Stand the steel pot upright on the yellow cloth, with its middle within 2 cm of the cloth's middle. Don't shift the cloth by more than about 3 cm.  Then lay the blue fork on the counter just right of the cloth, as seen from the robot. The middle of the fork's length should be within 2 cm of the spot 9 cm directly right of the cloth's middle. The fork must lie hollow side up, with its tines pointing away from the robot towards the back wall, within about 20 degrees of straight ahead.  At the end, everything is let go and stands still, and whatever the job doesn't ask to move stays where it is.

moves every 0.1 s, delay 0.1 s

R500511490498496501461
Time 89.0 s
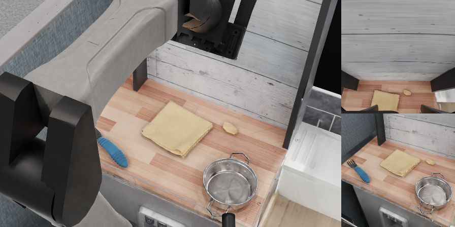C548 R518636406534567566589499455073

R499521480496492502461
R498532471493487503474
R495542466491484504495
R492547467489481505511
R489548466489480505500
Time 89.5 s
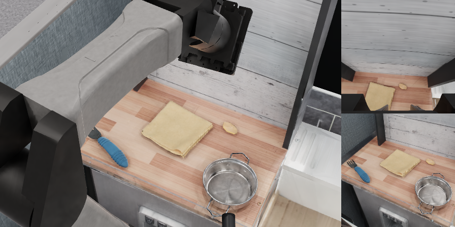C548 R521641398529569566592498461035

R488547466489479505500
R486546463489479506500
R485536472491484506500
R483537471490484506500
R482539469490483506500
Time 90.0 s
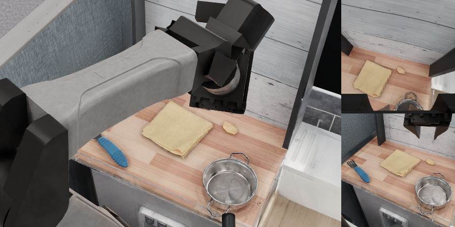C548 R522653388517575564597496478033

R483546461488482507500
R483539467490486507500
R481537470490485507500
R481535473491485507500
R482536471491486507500
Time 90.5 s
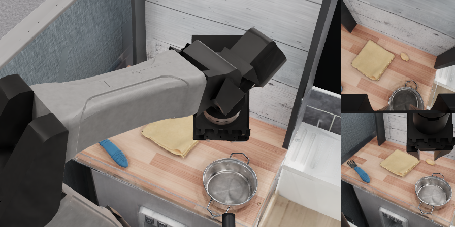C548 R522662379509580560600494493033

R482536471491488508500
R481532476491489509500
R481529479492490509500
R481527482493491509500
R481526482493493509500
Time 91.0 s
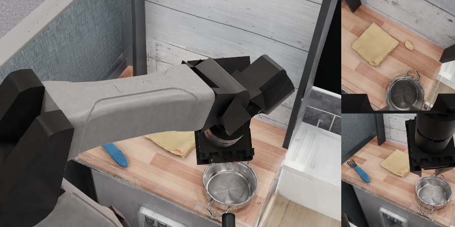C548 R523669373504583556600492504033

R480525483494494510500
R480524483494495510500
R480523483494495510500
R480522484494495510500
R480520487495496510500
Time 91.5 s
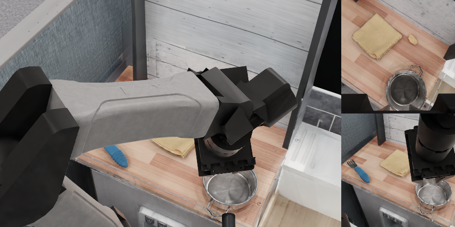C548 R523672370502584554599492509033

R480519489495497510500
R480517490496498510500
R480517490496498510500
R480516490496499510500
R480516490496499510500
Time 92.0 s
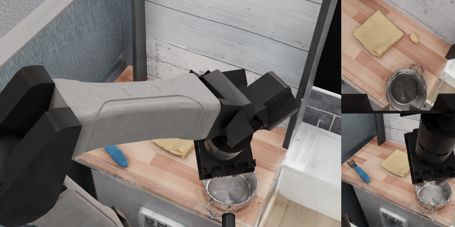C548 R522673369501585553599492512033

R482513491496499509500
R489508495497499506500
R495503498499500503500
hold
hold
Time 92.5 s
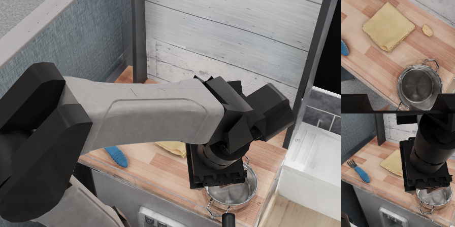C548 R518677366493587549599501513033

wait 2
R497501506
R494503513500502500500
R495511519
R500516524501502497500
R508514521501503495500
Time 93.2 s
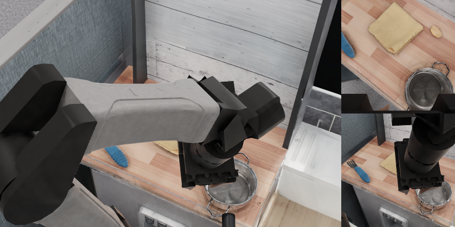C548 R513679368488587548599505514033

R515514516502504494500
R519513513502504493500
R518513511502503493500
R516515508501502494500
R512517505499501495500
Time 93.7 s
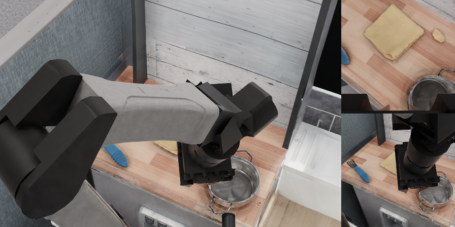C548 R514683373490586551599504513033

R509520503498501496500
R506522500497501497500
R504524498496501498500
R506515500498501497500
R514503507501501493500
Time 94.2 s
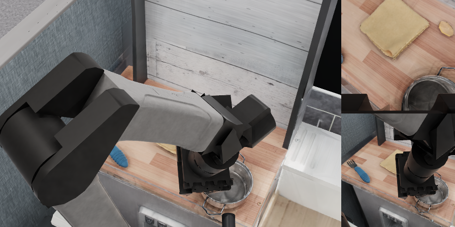C548 R513690372487587548599508513033

R516499508502501492500
R514499507501501493500
R512500505500501494500
R512500505500501494500
R512500505500501494500
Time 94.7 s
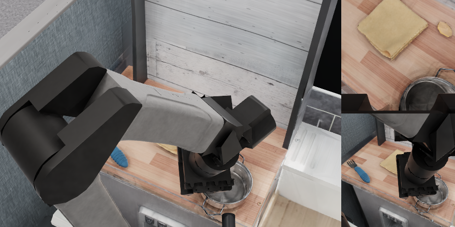C548 R514690372489586549599506513033

R510499505500501495500
R507499503500501497500
R504499502
R502499501
hold
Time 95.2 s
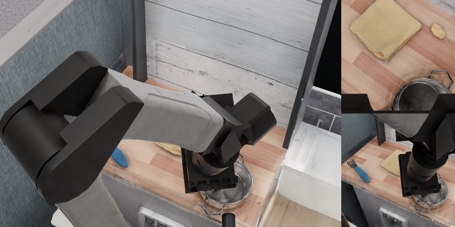C548 R516691373493587549599501512033

hold
hold
hold
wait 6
R500499501500499500467
R500499501500499500467
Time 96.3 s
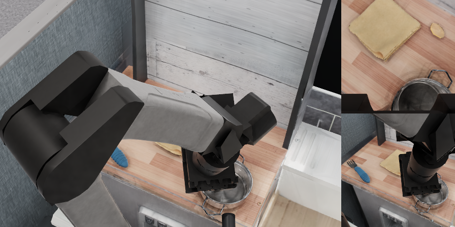C548 R517690373493587549599501512027

R499500500500500500480
R498501498500500501494
R496503496499500501495
R496503496499500501495
R496503497499500501495
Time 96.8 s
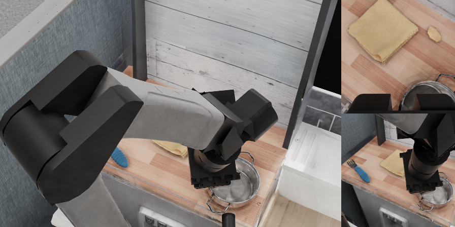C548 R518689375494586550599500512005

R493490500
R491476503499499501495
R483469513499497500495
R480465523500497499496
R479466530501497497496
R478474531500498497496
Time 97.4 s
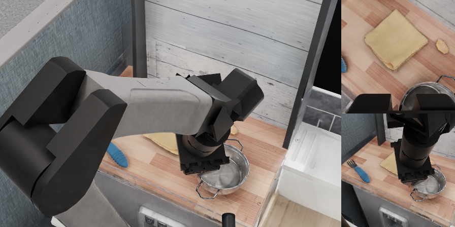C548 R511683379490587549598500519005

R479480532500499497496
R479484534501499496496
R489487525501502496496
R492491527502502496496
R496494530503502495496
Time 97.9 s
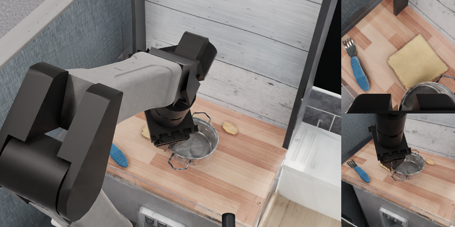C548 R499679389487588546596500527005

R495494535504501495496
R495492536506500495496
R499490534507501495496
R504489528508502495496
R505491525507502495496
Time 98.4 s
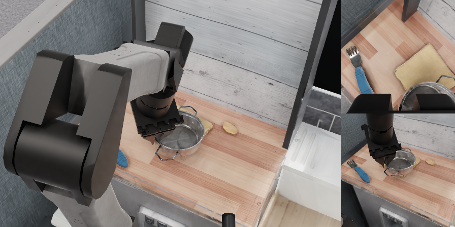C548 R494681395487589543595500530005

R505493523507502496496
R503495523506501496496
R502495523506500496496
R502496523506500496496
R502495523507500496496
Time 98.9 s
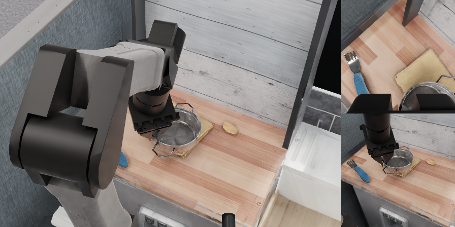C548 R492682397488589544595498530005

R504495522507501497496
R505493519507501497496
R505493516506501497496
R505493515505501497496
R505493514505501497496
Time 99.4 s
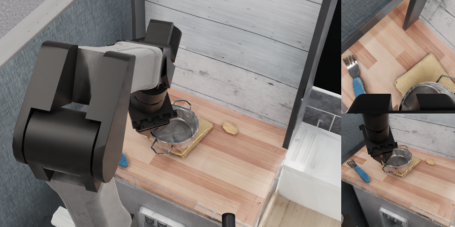C548 R492683399488588545595497530005

R505493514505501497496
R504493513505501498496
R504493511504501498496
R502495508
R501497503
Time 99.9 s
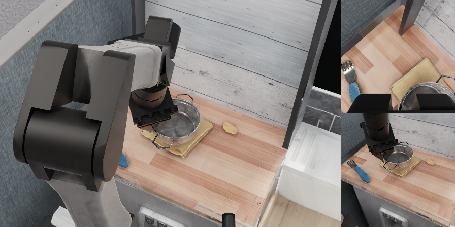C548 R493682403491587549595494529005

hold
R500501498
R500501498
R500501498
R500501498
R500501498
R500501498
R500501498
R499501498
R499501498
R500501498
R500501498
R499501498
R499501498
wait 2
R500503500
R500506502
R500506502
R501506504
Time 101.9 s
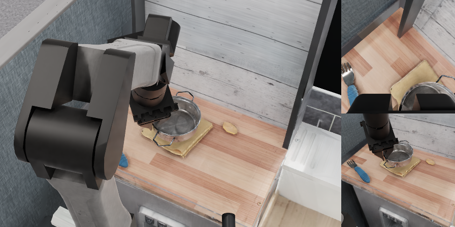C548 R493682403491587549595493529005

R501505507
R501504508
R502505510
R502504512503500499496
R502503512503499499496
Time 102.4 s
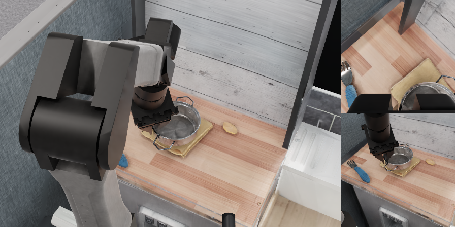C548 R493685403490588546595495529005

R502503512504500499496
R502503514504499499496
R502502514504499499496
R502503513504499499496
R502502514504500499496
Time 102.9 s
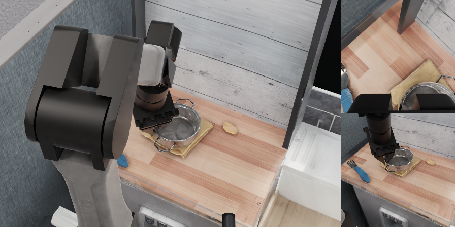C548 R493687404490589545595496529005

R502501515505500499496
R501500513504499499496
R501499510503499499496
R500499508
R500499507
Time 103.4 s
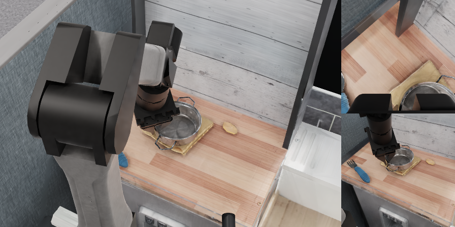C548 R493688406491588547595495529005

R500499507
R500499507
R500499505
R500499504
R500499502
hold
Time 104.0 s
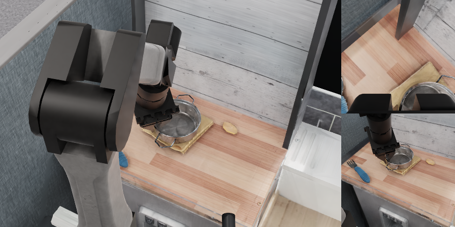C548 R493688408491587548595494530005

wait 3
R499500499
R496501497
R496501496
R494502493
R493503490
R493503488
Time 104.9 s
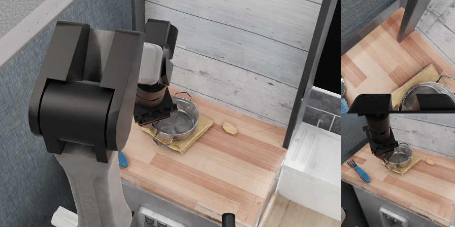C548 R492688409491587549595493531005

R492503486
R491502484
R491502484
R493502485
R495502487
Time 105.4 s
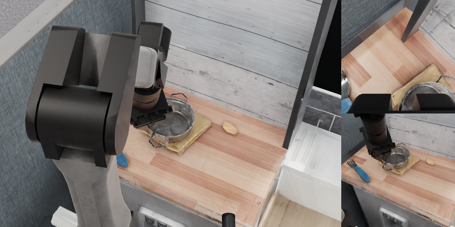C548 R490688408491586550595492531005

R497502488
R497502488
R497502488
R497502488
R498502489
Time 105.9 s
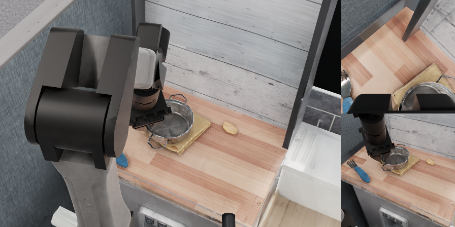C548 R490688407491586550595492530005

R499502493
R499502495
R499502496
R499502496
R499502497
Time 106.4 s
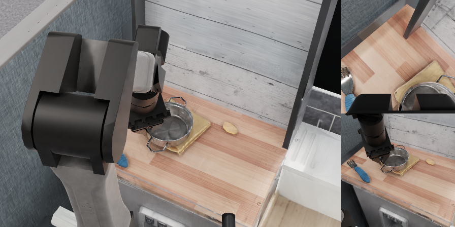C548 R489688405491586549595493530005

R499502497
R500502497
R500502497
R500502497
R499502497
R500501497
R500501497
R500501497
R500501497
R500501497
R500501498
R499501498
R500501498
R499502497
R497503496
R496503495
R494503495
R493503495
R492503495
R492503495
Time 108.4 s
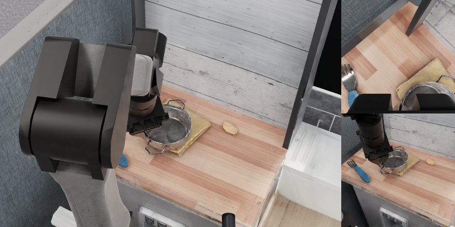C548 R489688403491587549595492530005

R492503496
R493501497
R494499498
R496494500
R498488502
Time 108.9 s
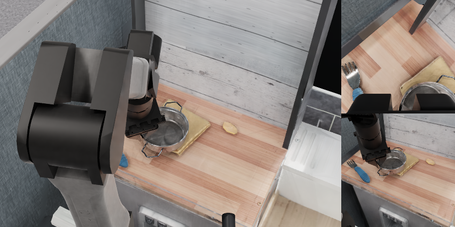C548 R487688402492587549595492530005

R501486507
R505483513
R508484520504500500496
R510486526506500500496
R510490526506500500496
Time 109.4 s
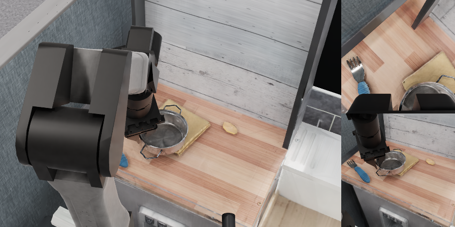C548 R487687400491589544595495530005

R509495524506500500496
R507497523506499500496
R507496524507498499496
R507496525507498499496
R507497525508498499496
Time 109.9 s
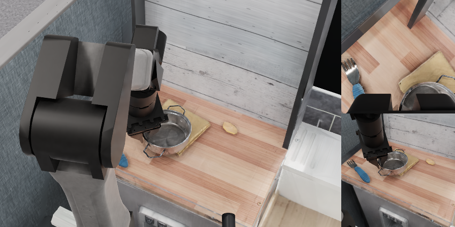C548 R488688400491590543596495529005

R507497525508498499496
R506497525508498499496
R506497524508498500496
R506497523508499500496
R506496523507499500496
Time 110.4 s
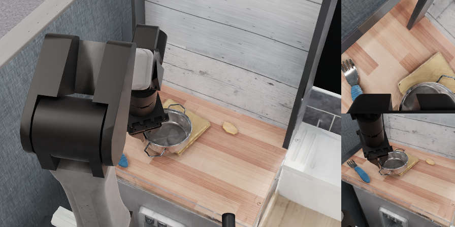C548 R489688401492590543596495529005

R505496522507498500496
R504496520507498500496
R502496515506498500496
R501496511504499500496
R500496508503499499496
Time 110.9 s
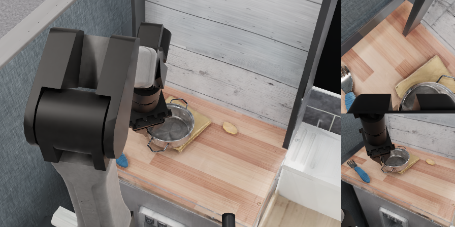C548 R490688405491588547595494529005

R500496506
R500496505
R500496504
R500496503
R501497502
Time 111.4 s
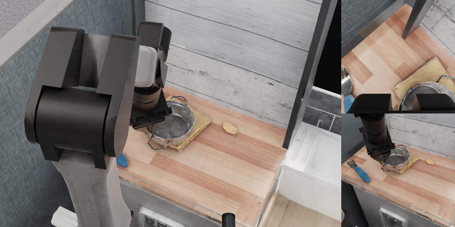C548 R490688406491587548595494530005

R501498501
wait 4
R503493506503501499496
R506488512505501499496
R508483517507501498496
R509481519507500498496
R508485515506500498496
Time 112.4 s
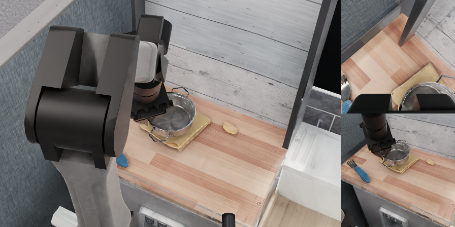C548 R491685410492585552595492530005

R507490509504500499496
R504499502501500500496
R502505498498501501496
R501509497497501502496
R501513496496501502496
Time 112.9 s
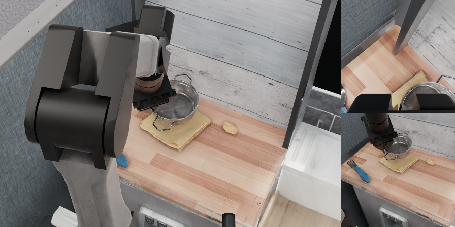C548 R492682414493583555595489529005

R501513496496501502496
R500514496495500502496
R500513496495500502496
R500514495495501502496
R500513495496501502496
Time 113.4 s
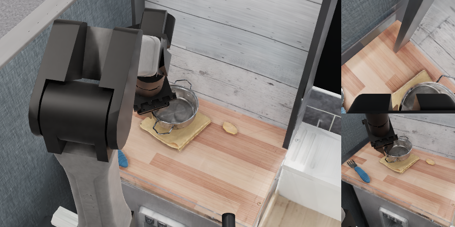C548 R492685413492585552595491530005

R500512494496501502496
R500511495496501502496
R500510495497501502496
R500508496497501502496
R500507496
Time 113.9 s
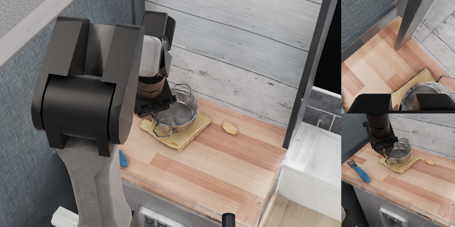C548 R492686413492586551595492530005

R500507496
R500507496
R500506496
R499504497
R498502498
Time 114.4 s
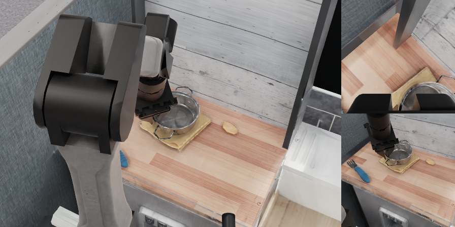C548 R493688412492587549595492529005

R498501498
R499501498
R499501498
R499501498
R500501498
R500501498
R499501498
R499501498
R500501498
R499501498
R499501498
R500501498
R500501498
R500501498
R500501498
R499501498
R498503496
R497505494498500500496
R497507493
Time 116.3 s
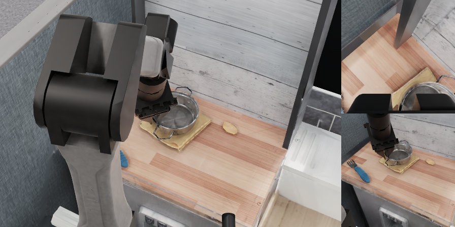C548 R493688412491587549595493530005

R496508491497500500496
R495509490497500500496
R495509490497500500496
R495510488497500500496
R494511485496500500496
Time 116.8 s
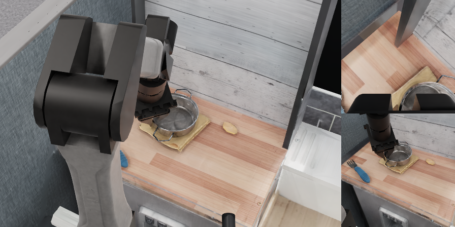C548 R492688411491587549595494530005

R493510484497500500496
R492510482496500500496
R491509481496500500496
R491508480495500501496
R491506480495500501496
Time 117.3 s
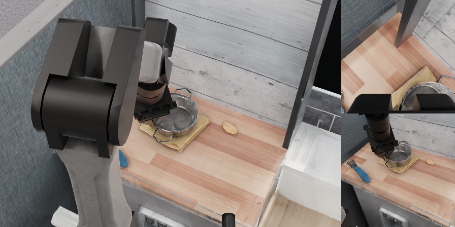C548 R492688411491586551595492529005

R491505482496500501496
R492503483496500500496
R492502485497500500496
R493502487497500500496
R493502488497500500496
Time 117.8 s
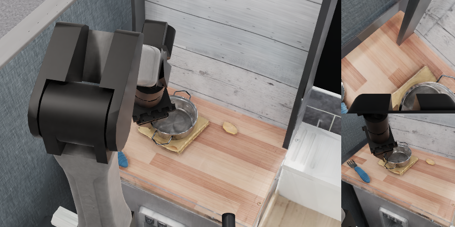C548 R492688410491585551595492529005

R494502489497500500496
R494502489497500500496
R494502489497500500496
R495502490497500500496
R497502492
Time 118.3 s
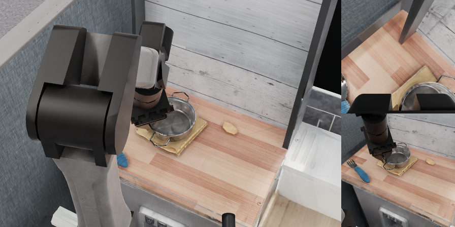C548 R491688408491586551595492530005

R499502494
R500501496
R500501497
R500501498
hold
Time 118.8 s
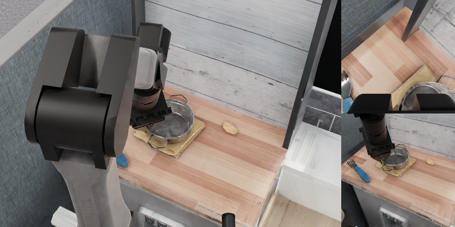C548 R490688407491586550595493530005

hold
hold
R500501499500500500540
R500501499500500500540
R500500500500500500536
R502498505502500499514
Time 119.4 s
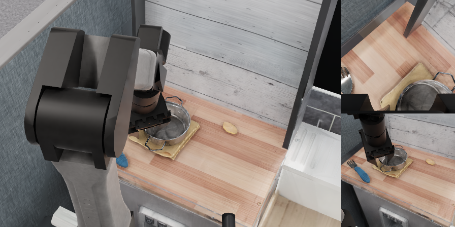C548 R490689405491587548595494530040

R502497506
R501497506
R501497506
R502497506
R502497506
R501485509
R502472512502499500500
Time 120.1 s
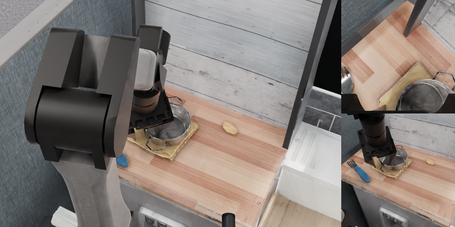C548 R490689405491588547595494529045

R496458508503493501500
R489449503505488503500
R480463486505481505500
R473482473503477507500
R476497474500480506500
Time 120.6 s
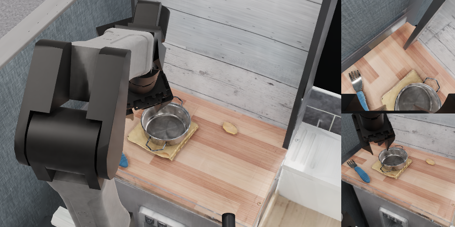C548 R488676407486584552593492537045

R478510472498482506500
R480513476498484506500
R482511478500485506500
R484507482502487505500
R487503488503489504500
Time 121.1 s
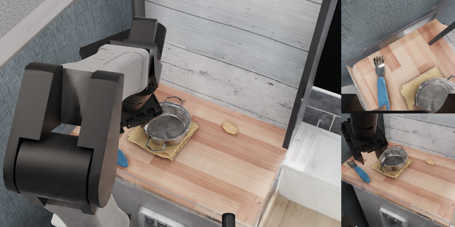C548 R482679398473584547585498553045

R489502491502490504500
R491502493502491504500
R491504492502492504500
R490505490501493503500
R491504491502493503500
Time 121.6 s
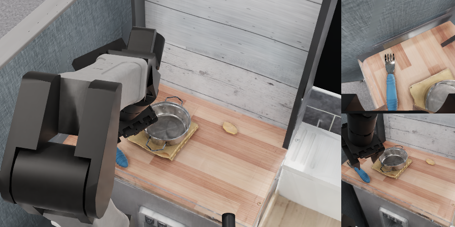C548 R479680394467583545580500559045

R493502494502494503500
R495500497502495503500
R496499499502496502500
R496499499502496502500
R496499499502497502500
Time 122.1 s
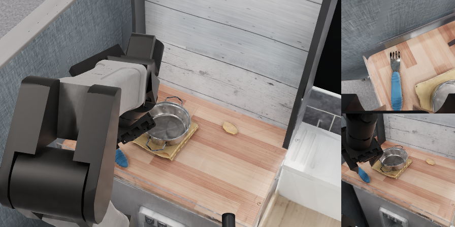C548 R478681393465583544578500562045

R497499499502497502500
R497499499502498502500
R498499500
hold
hold
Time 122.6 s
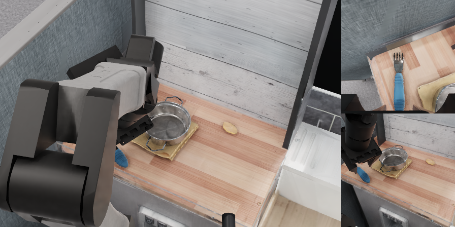C548 R477681392462581544576501564045

hold
hold
hold
hold
R501498507501505497460
R501497513502510495460
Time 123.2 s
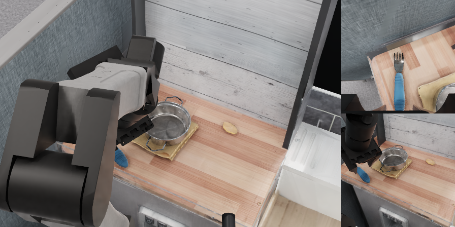C548 R477681392462581544577501564039

R507498525504517493468
R513499532505522491490
R515500529504520492500
R517504527503519493500
R516505525502517494500
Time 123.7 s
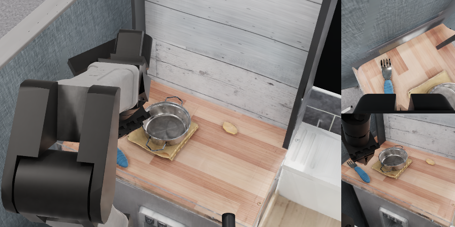C548 R478681398474582552585494552000

R515505524502515495500
R513503523503513495500
R511500523504511495500
R508500521504509496500
R507502519503507497500
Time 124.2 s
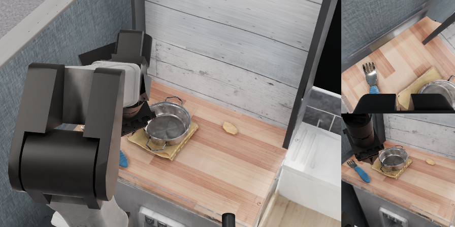C548 R482684402484583554591491540000

R506504517503506497500
R505505516503506497500
R505503514503505497500
R503502511502504498500
R502502508501504498500
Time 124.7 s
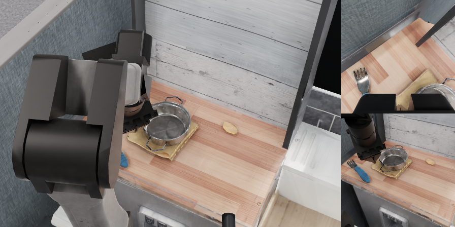C548 R483685405488581557592489537000

R501503507500503499500
R501503506500503499500
R501503506500503499500
R501501506
R501499506
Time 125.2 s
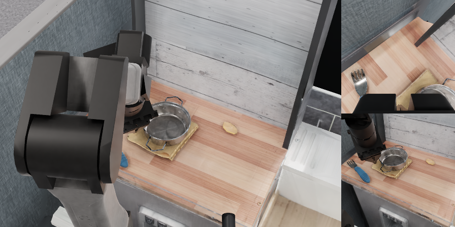C548 R484687405489582556593488535000

R501498505
R501497504
R500497503
R500497503
R500497503
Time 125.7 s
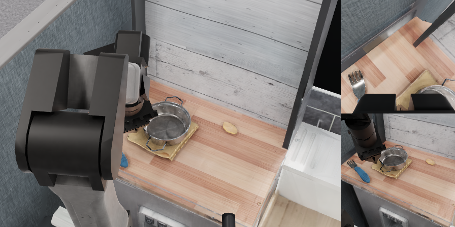C548 R484687406491582557593488533000

R500497502
hold
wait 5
R499504498499499500500
R499507497497500500500
R499508497497500500500
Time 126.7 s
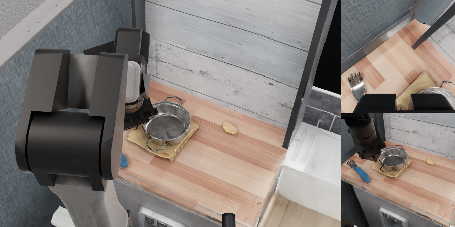C548 R484686407491581557593487533000

R499510496496500500500
R499509496496500500500
R500508496497500500500
R500508496497500500500
R500509496497500500500
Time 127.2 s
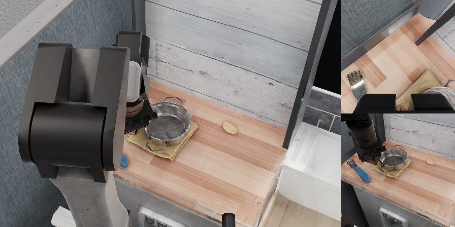C548 R484689406490583554593489534000

R500510495496500500500
R500511495496500500500
R500500500500500500500
R500500500
hold
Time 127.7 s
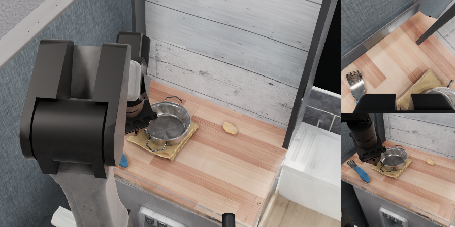C548 R484690406490584554593489534000

hold
R501502498499500500500
R502504497498501500500
R505504497498502500500
R508504497498503500500
R511504496498504500500
R513504496498505500500
R513504495498505500500
R511505495498504500500
R507505495498503500500
R506505495498502500500
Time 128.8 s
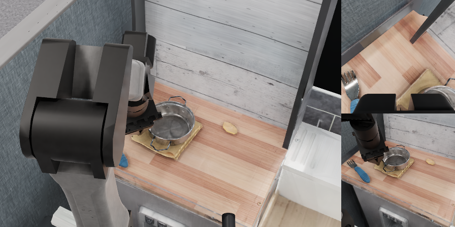C548 R486689406492584554594489531000

R506498498501502499500
R506492501503502499500
R507482505507502498500
R507472509511502498500
R507469509512502497500
R507472508511502498500
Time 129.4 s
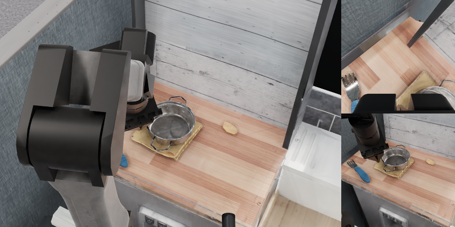C548 R486685408492581559594487530000

R507483505507502498500
R507490503504502499500
R506493502503502499500
R506494502503502499500
R506494502503502499500
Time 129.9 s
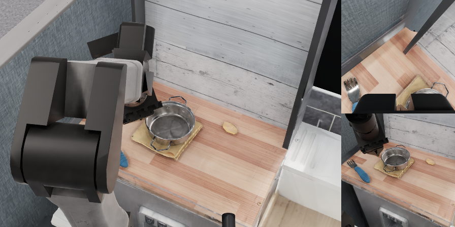C548 R487681409493577563594485530000

R506494502503502499500
R505494502503502499500
R504495502
R502498501
hold
R500502499
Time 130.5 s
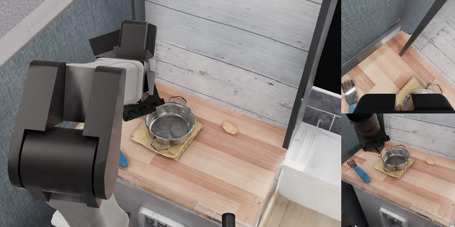C548 R488679410495576565595483528000

R500502498
R500502498
R500502498
R499502498
R499502498
R499502498
R499502498
R499502498
R499502498
R499502498
R499502498
R500501498
R500501499
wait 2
R495497496499496501540
R490493493498493503540
R482494486496486505537
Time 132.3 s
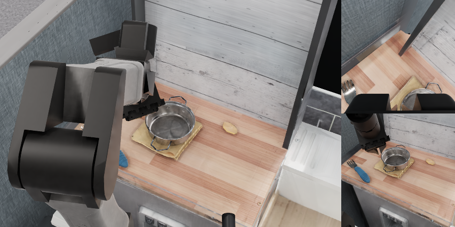C548 R488679410495575566595483527018

R474498480493480507515
R468504476491475508500
R465508473490473509500
R465514474491473509500
R467517476492476508500
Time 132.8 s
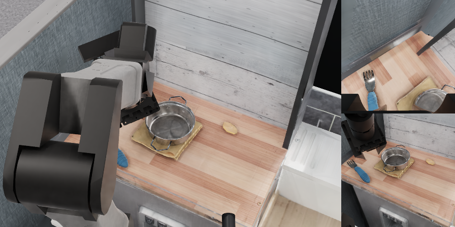C548 R481679404478577560589490545043

R473517480493480507500
R479520482493485506500
R482521485493487505500
R484523487494489504500
R485520490495490503500
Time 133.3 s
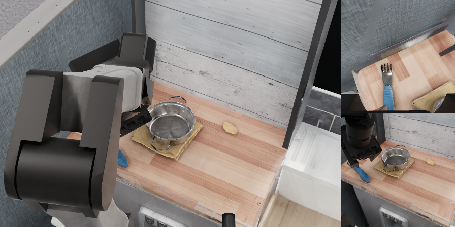C548 R476684399466579552581497558043

R487515494497491503500
R489512499499492503500
R491511502501493503500
R491512501501494502500
R492511501500494502500
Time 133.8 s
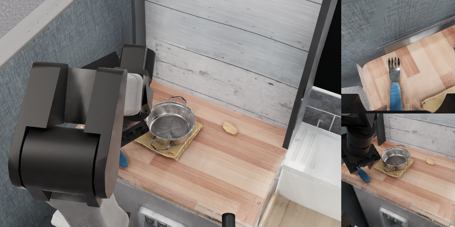C548 R475689397463580547579500561043

R492508502500495502500
R492505503501495502500
R492504503501495502500
R492504502500495502500
R492503501500495502500
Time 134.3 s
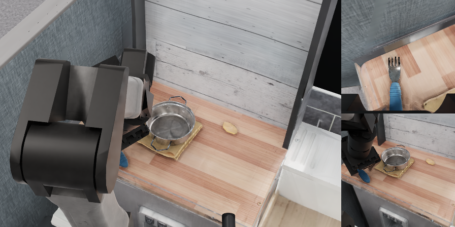C548 R475690397463580548579500561043

R492504501500495502500
R493503501500495502500
R495501501500496501500
R498500501
hold
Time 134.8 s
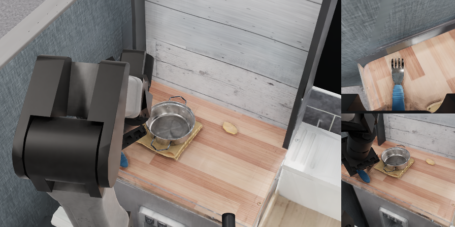C548 R473691397461579546577501564043

hold
hold
R499499500500500501460
R499498500500500501460
R499498500499500501470
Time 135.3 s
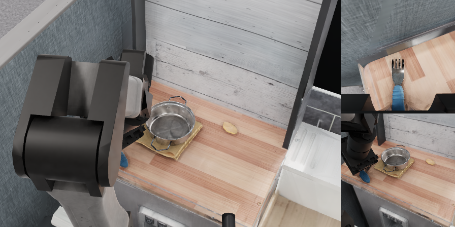C548 R473691397460579546576500565025

R500498499499500500482
R503488503499501500482
R506478507499501500482
R516462507499506500490
R527450505499511500490
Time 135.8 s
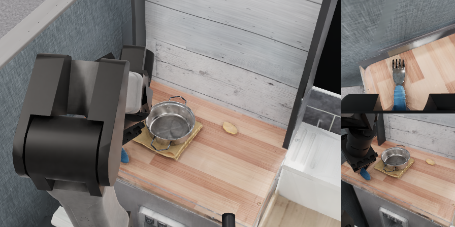C548 R473688399459579546575501566019

R537454492498518500490
R542460482497523500490
R540472474495525500490
R538480472494527501490
R539484474495529501490
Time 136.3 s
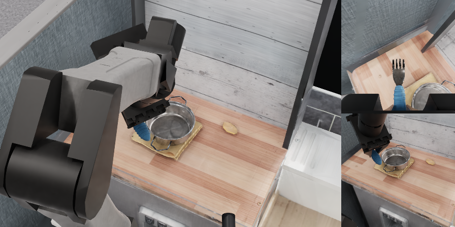C548 R486674400469577556587499549019

R541485476496530500490
R541487479497531499490
R540490479497531499490
R539493480497531499490
R539496481497531499490
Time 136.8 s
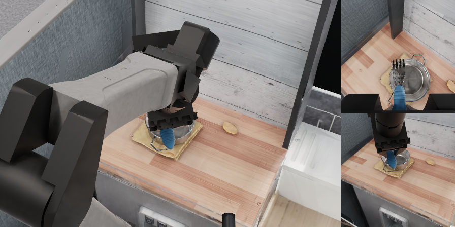C548 R500671394486578561598502519019

R538501483497532498490
R538506485498532498490
R534515490499529497490
R529521493500525497490
R525523496500521497490
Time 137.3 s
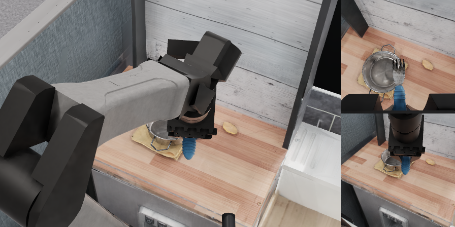C548 R510674390505580560599502489019

R523519497500519497490
R522509499501516496490
R519506500502513496490
R517506499501511496490
R514509497500510497490
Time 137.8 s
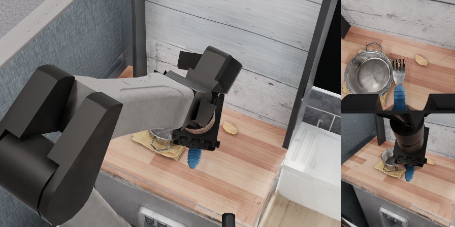C548 R513681391511580559598502478019

R513510496499509498490
R512509496500508498490
R512508496500508498490
R511507496500508497490
R511504496500508498490
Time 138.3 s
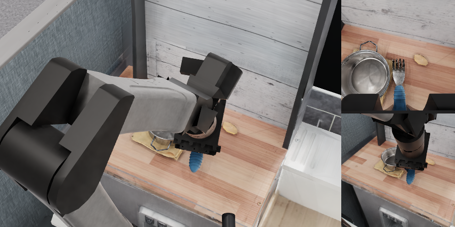C548 R514685392512580559597502477019

R511502495500508498490
R510501495500508498490
R510500495500507498490
R509501494499507498490
R509501493499507498490
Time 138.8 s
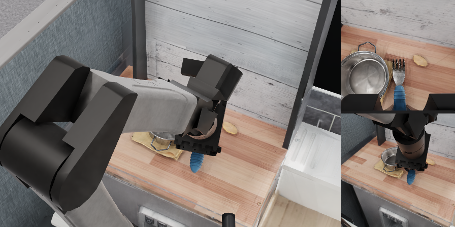C548 R515685392513579559597502476019

R508501494499506498490
R506500496499505499490
R503498499
R502498500
R501498501
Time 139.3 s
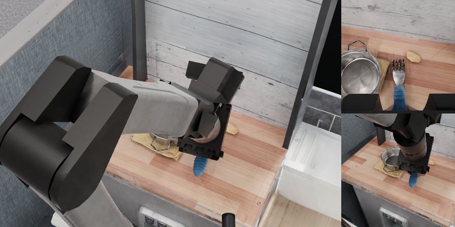C548 R517686390518580557595500470019

R500497501
R500498501
R500498501
R500498501
R500498501
R500498501
R500498501
R500498501
R500498501
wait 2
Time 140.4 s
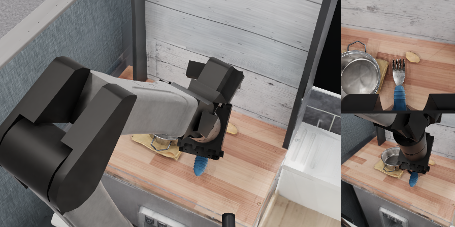C548 R517686390518580557595500469019

hold
R501502502
R502504503
R502505504
R503508505
R503511505
R501512504
R501512504
R501512505
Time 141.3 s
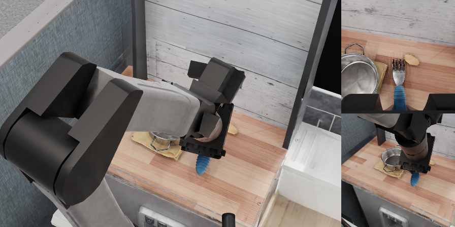C548 R518687392519579558595500469019

R501513504
R500511503
R499509501
R498507501
R498508500
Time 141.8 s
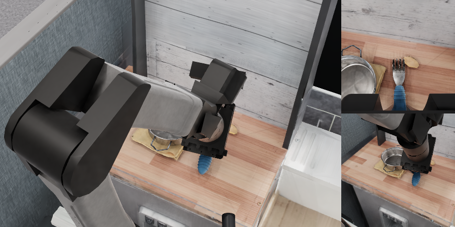C548 R519688393519579558595499469019

R498508499
R498508499
R498507499
R498505499
R499503499
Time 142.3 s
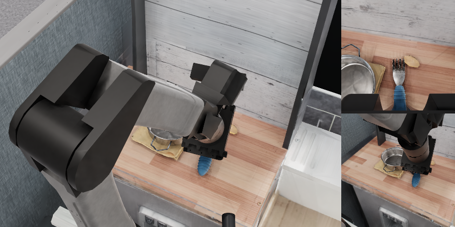C548 R519690393519580558595500469019

R499501500
R498501499
R498502499
R498502499
R498501499
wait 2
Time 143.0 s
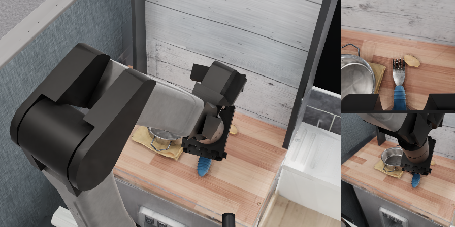C548 R519690393519580557595500469019

hold
hold
R500501499500500500519
R500501499500500500519
R500500500500500500518
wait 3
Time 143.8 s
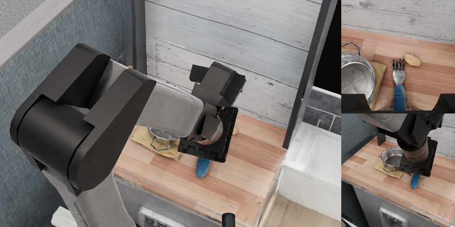C548 R518690393518580557595500469036

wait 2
R501487502
R501475503
R499458494
R496443486
R489445469
R482457455497499502500
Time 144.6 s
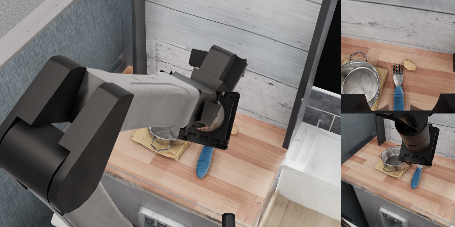C548 R519678393521577560595499469036

R481479454494499504500
R481493465493497506500
R483499477495496506500
R485499482496496506500
R488495484498496504500
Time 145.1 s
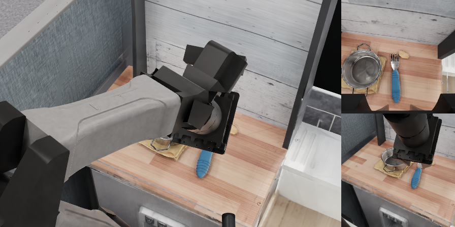C548 R517670382523578558594498467036

R489494486499496503500
R491495489499496502500
R491496492500497502500
R492497494500497503500
R493498494500497503500
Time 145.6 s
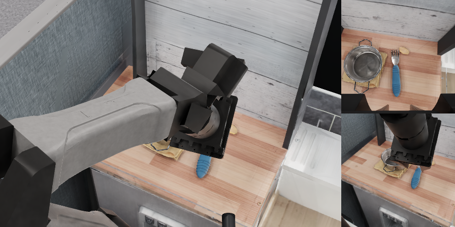C548 R516669379522579558594498467036

R493498494499497503500
R493498494499497503500
R494498496499497502500
R496497498
R499496500
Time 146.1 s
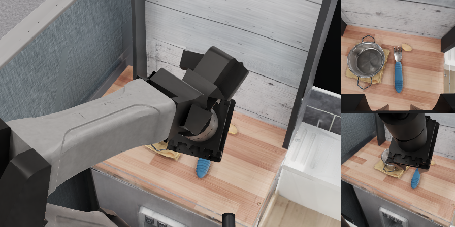C548 R514670378518580557595500469036

R501496501
R503496502
R503497502
R502498502
hold
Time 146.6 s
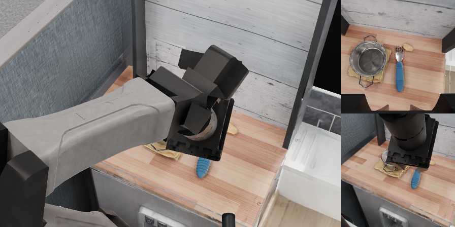C548 R513669378518580557595500470036

hold
hold
hold
hold
hold
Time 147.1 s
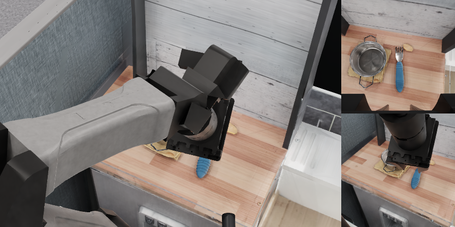C548 R513669378518580557595500470036

hold
hold
hold
hold
hold
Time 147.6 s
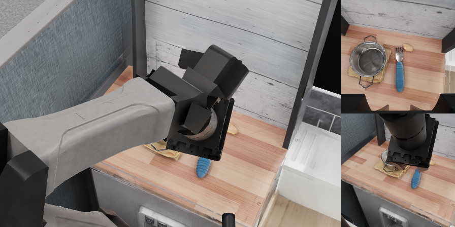C548 R513669378518580557595500470036

hold
hold
hold
hold
hold
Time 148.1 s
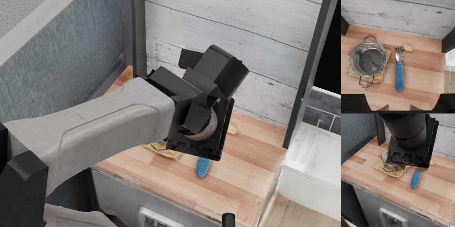C548 R513669378518580557595500470036

done
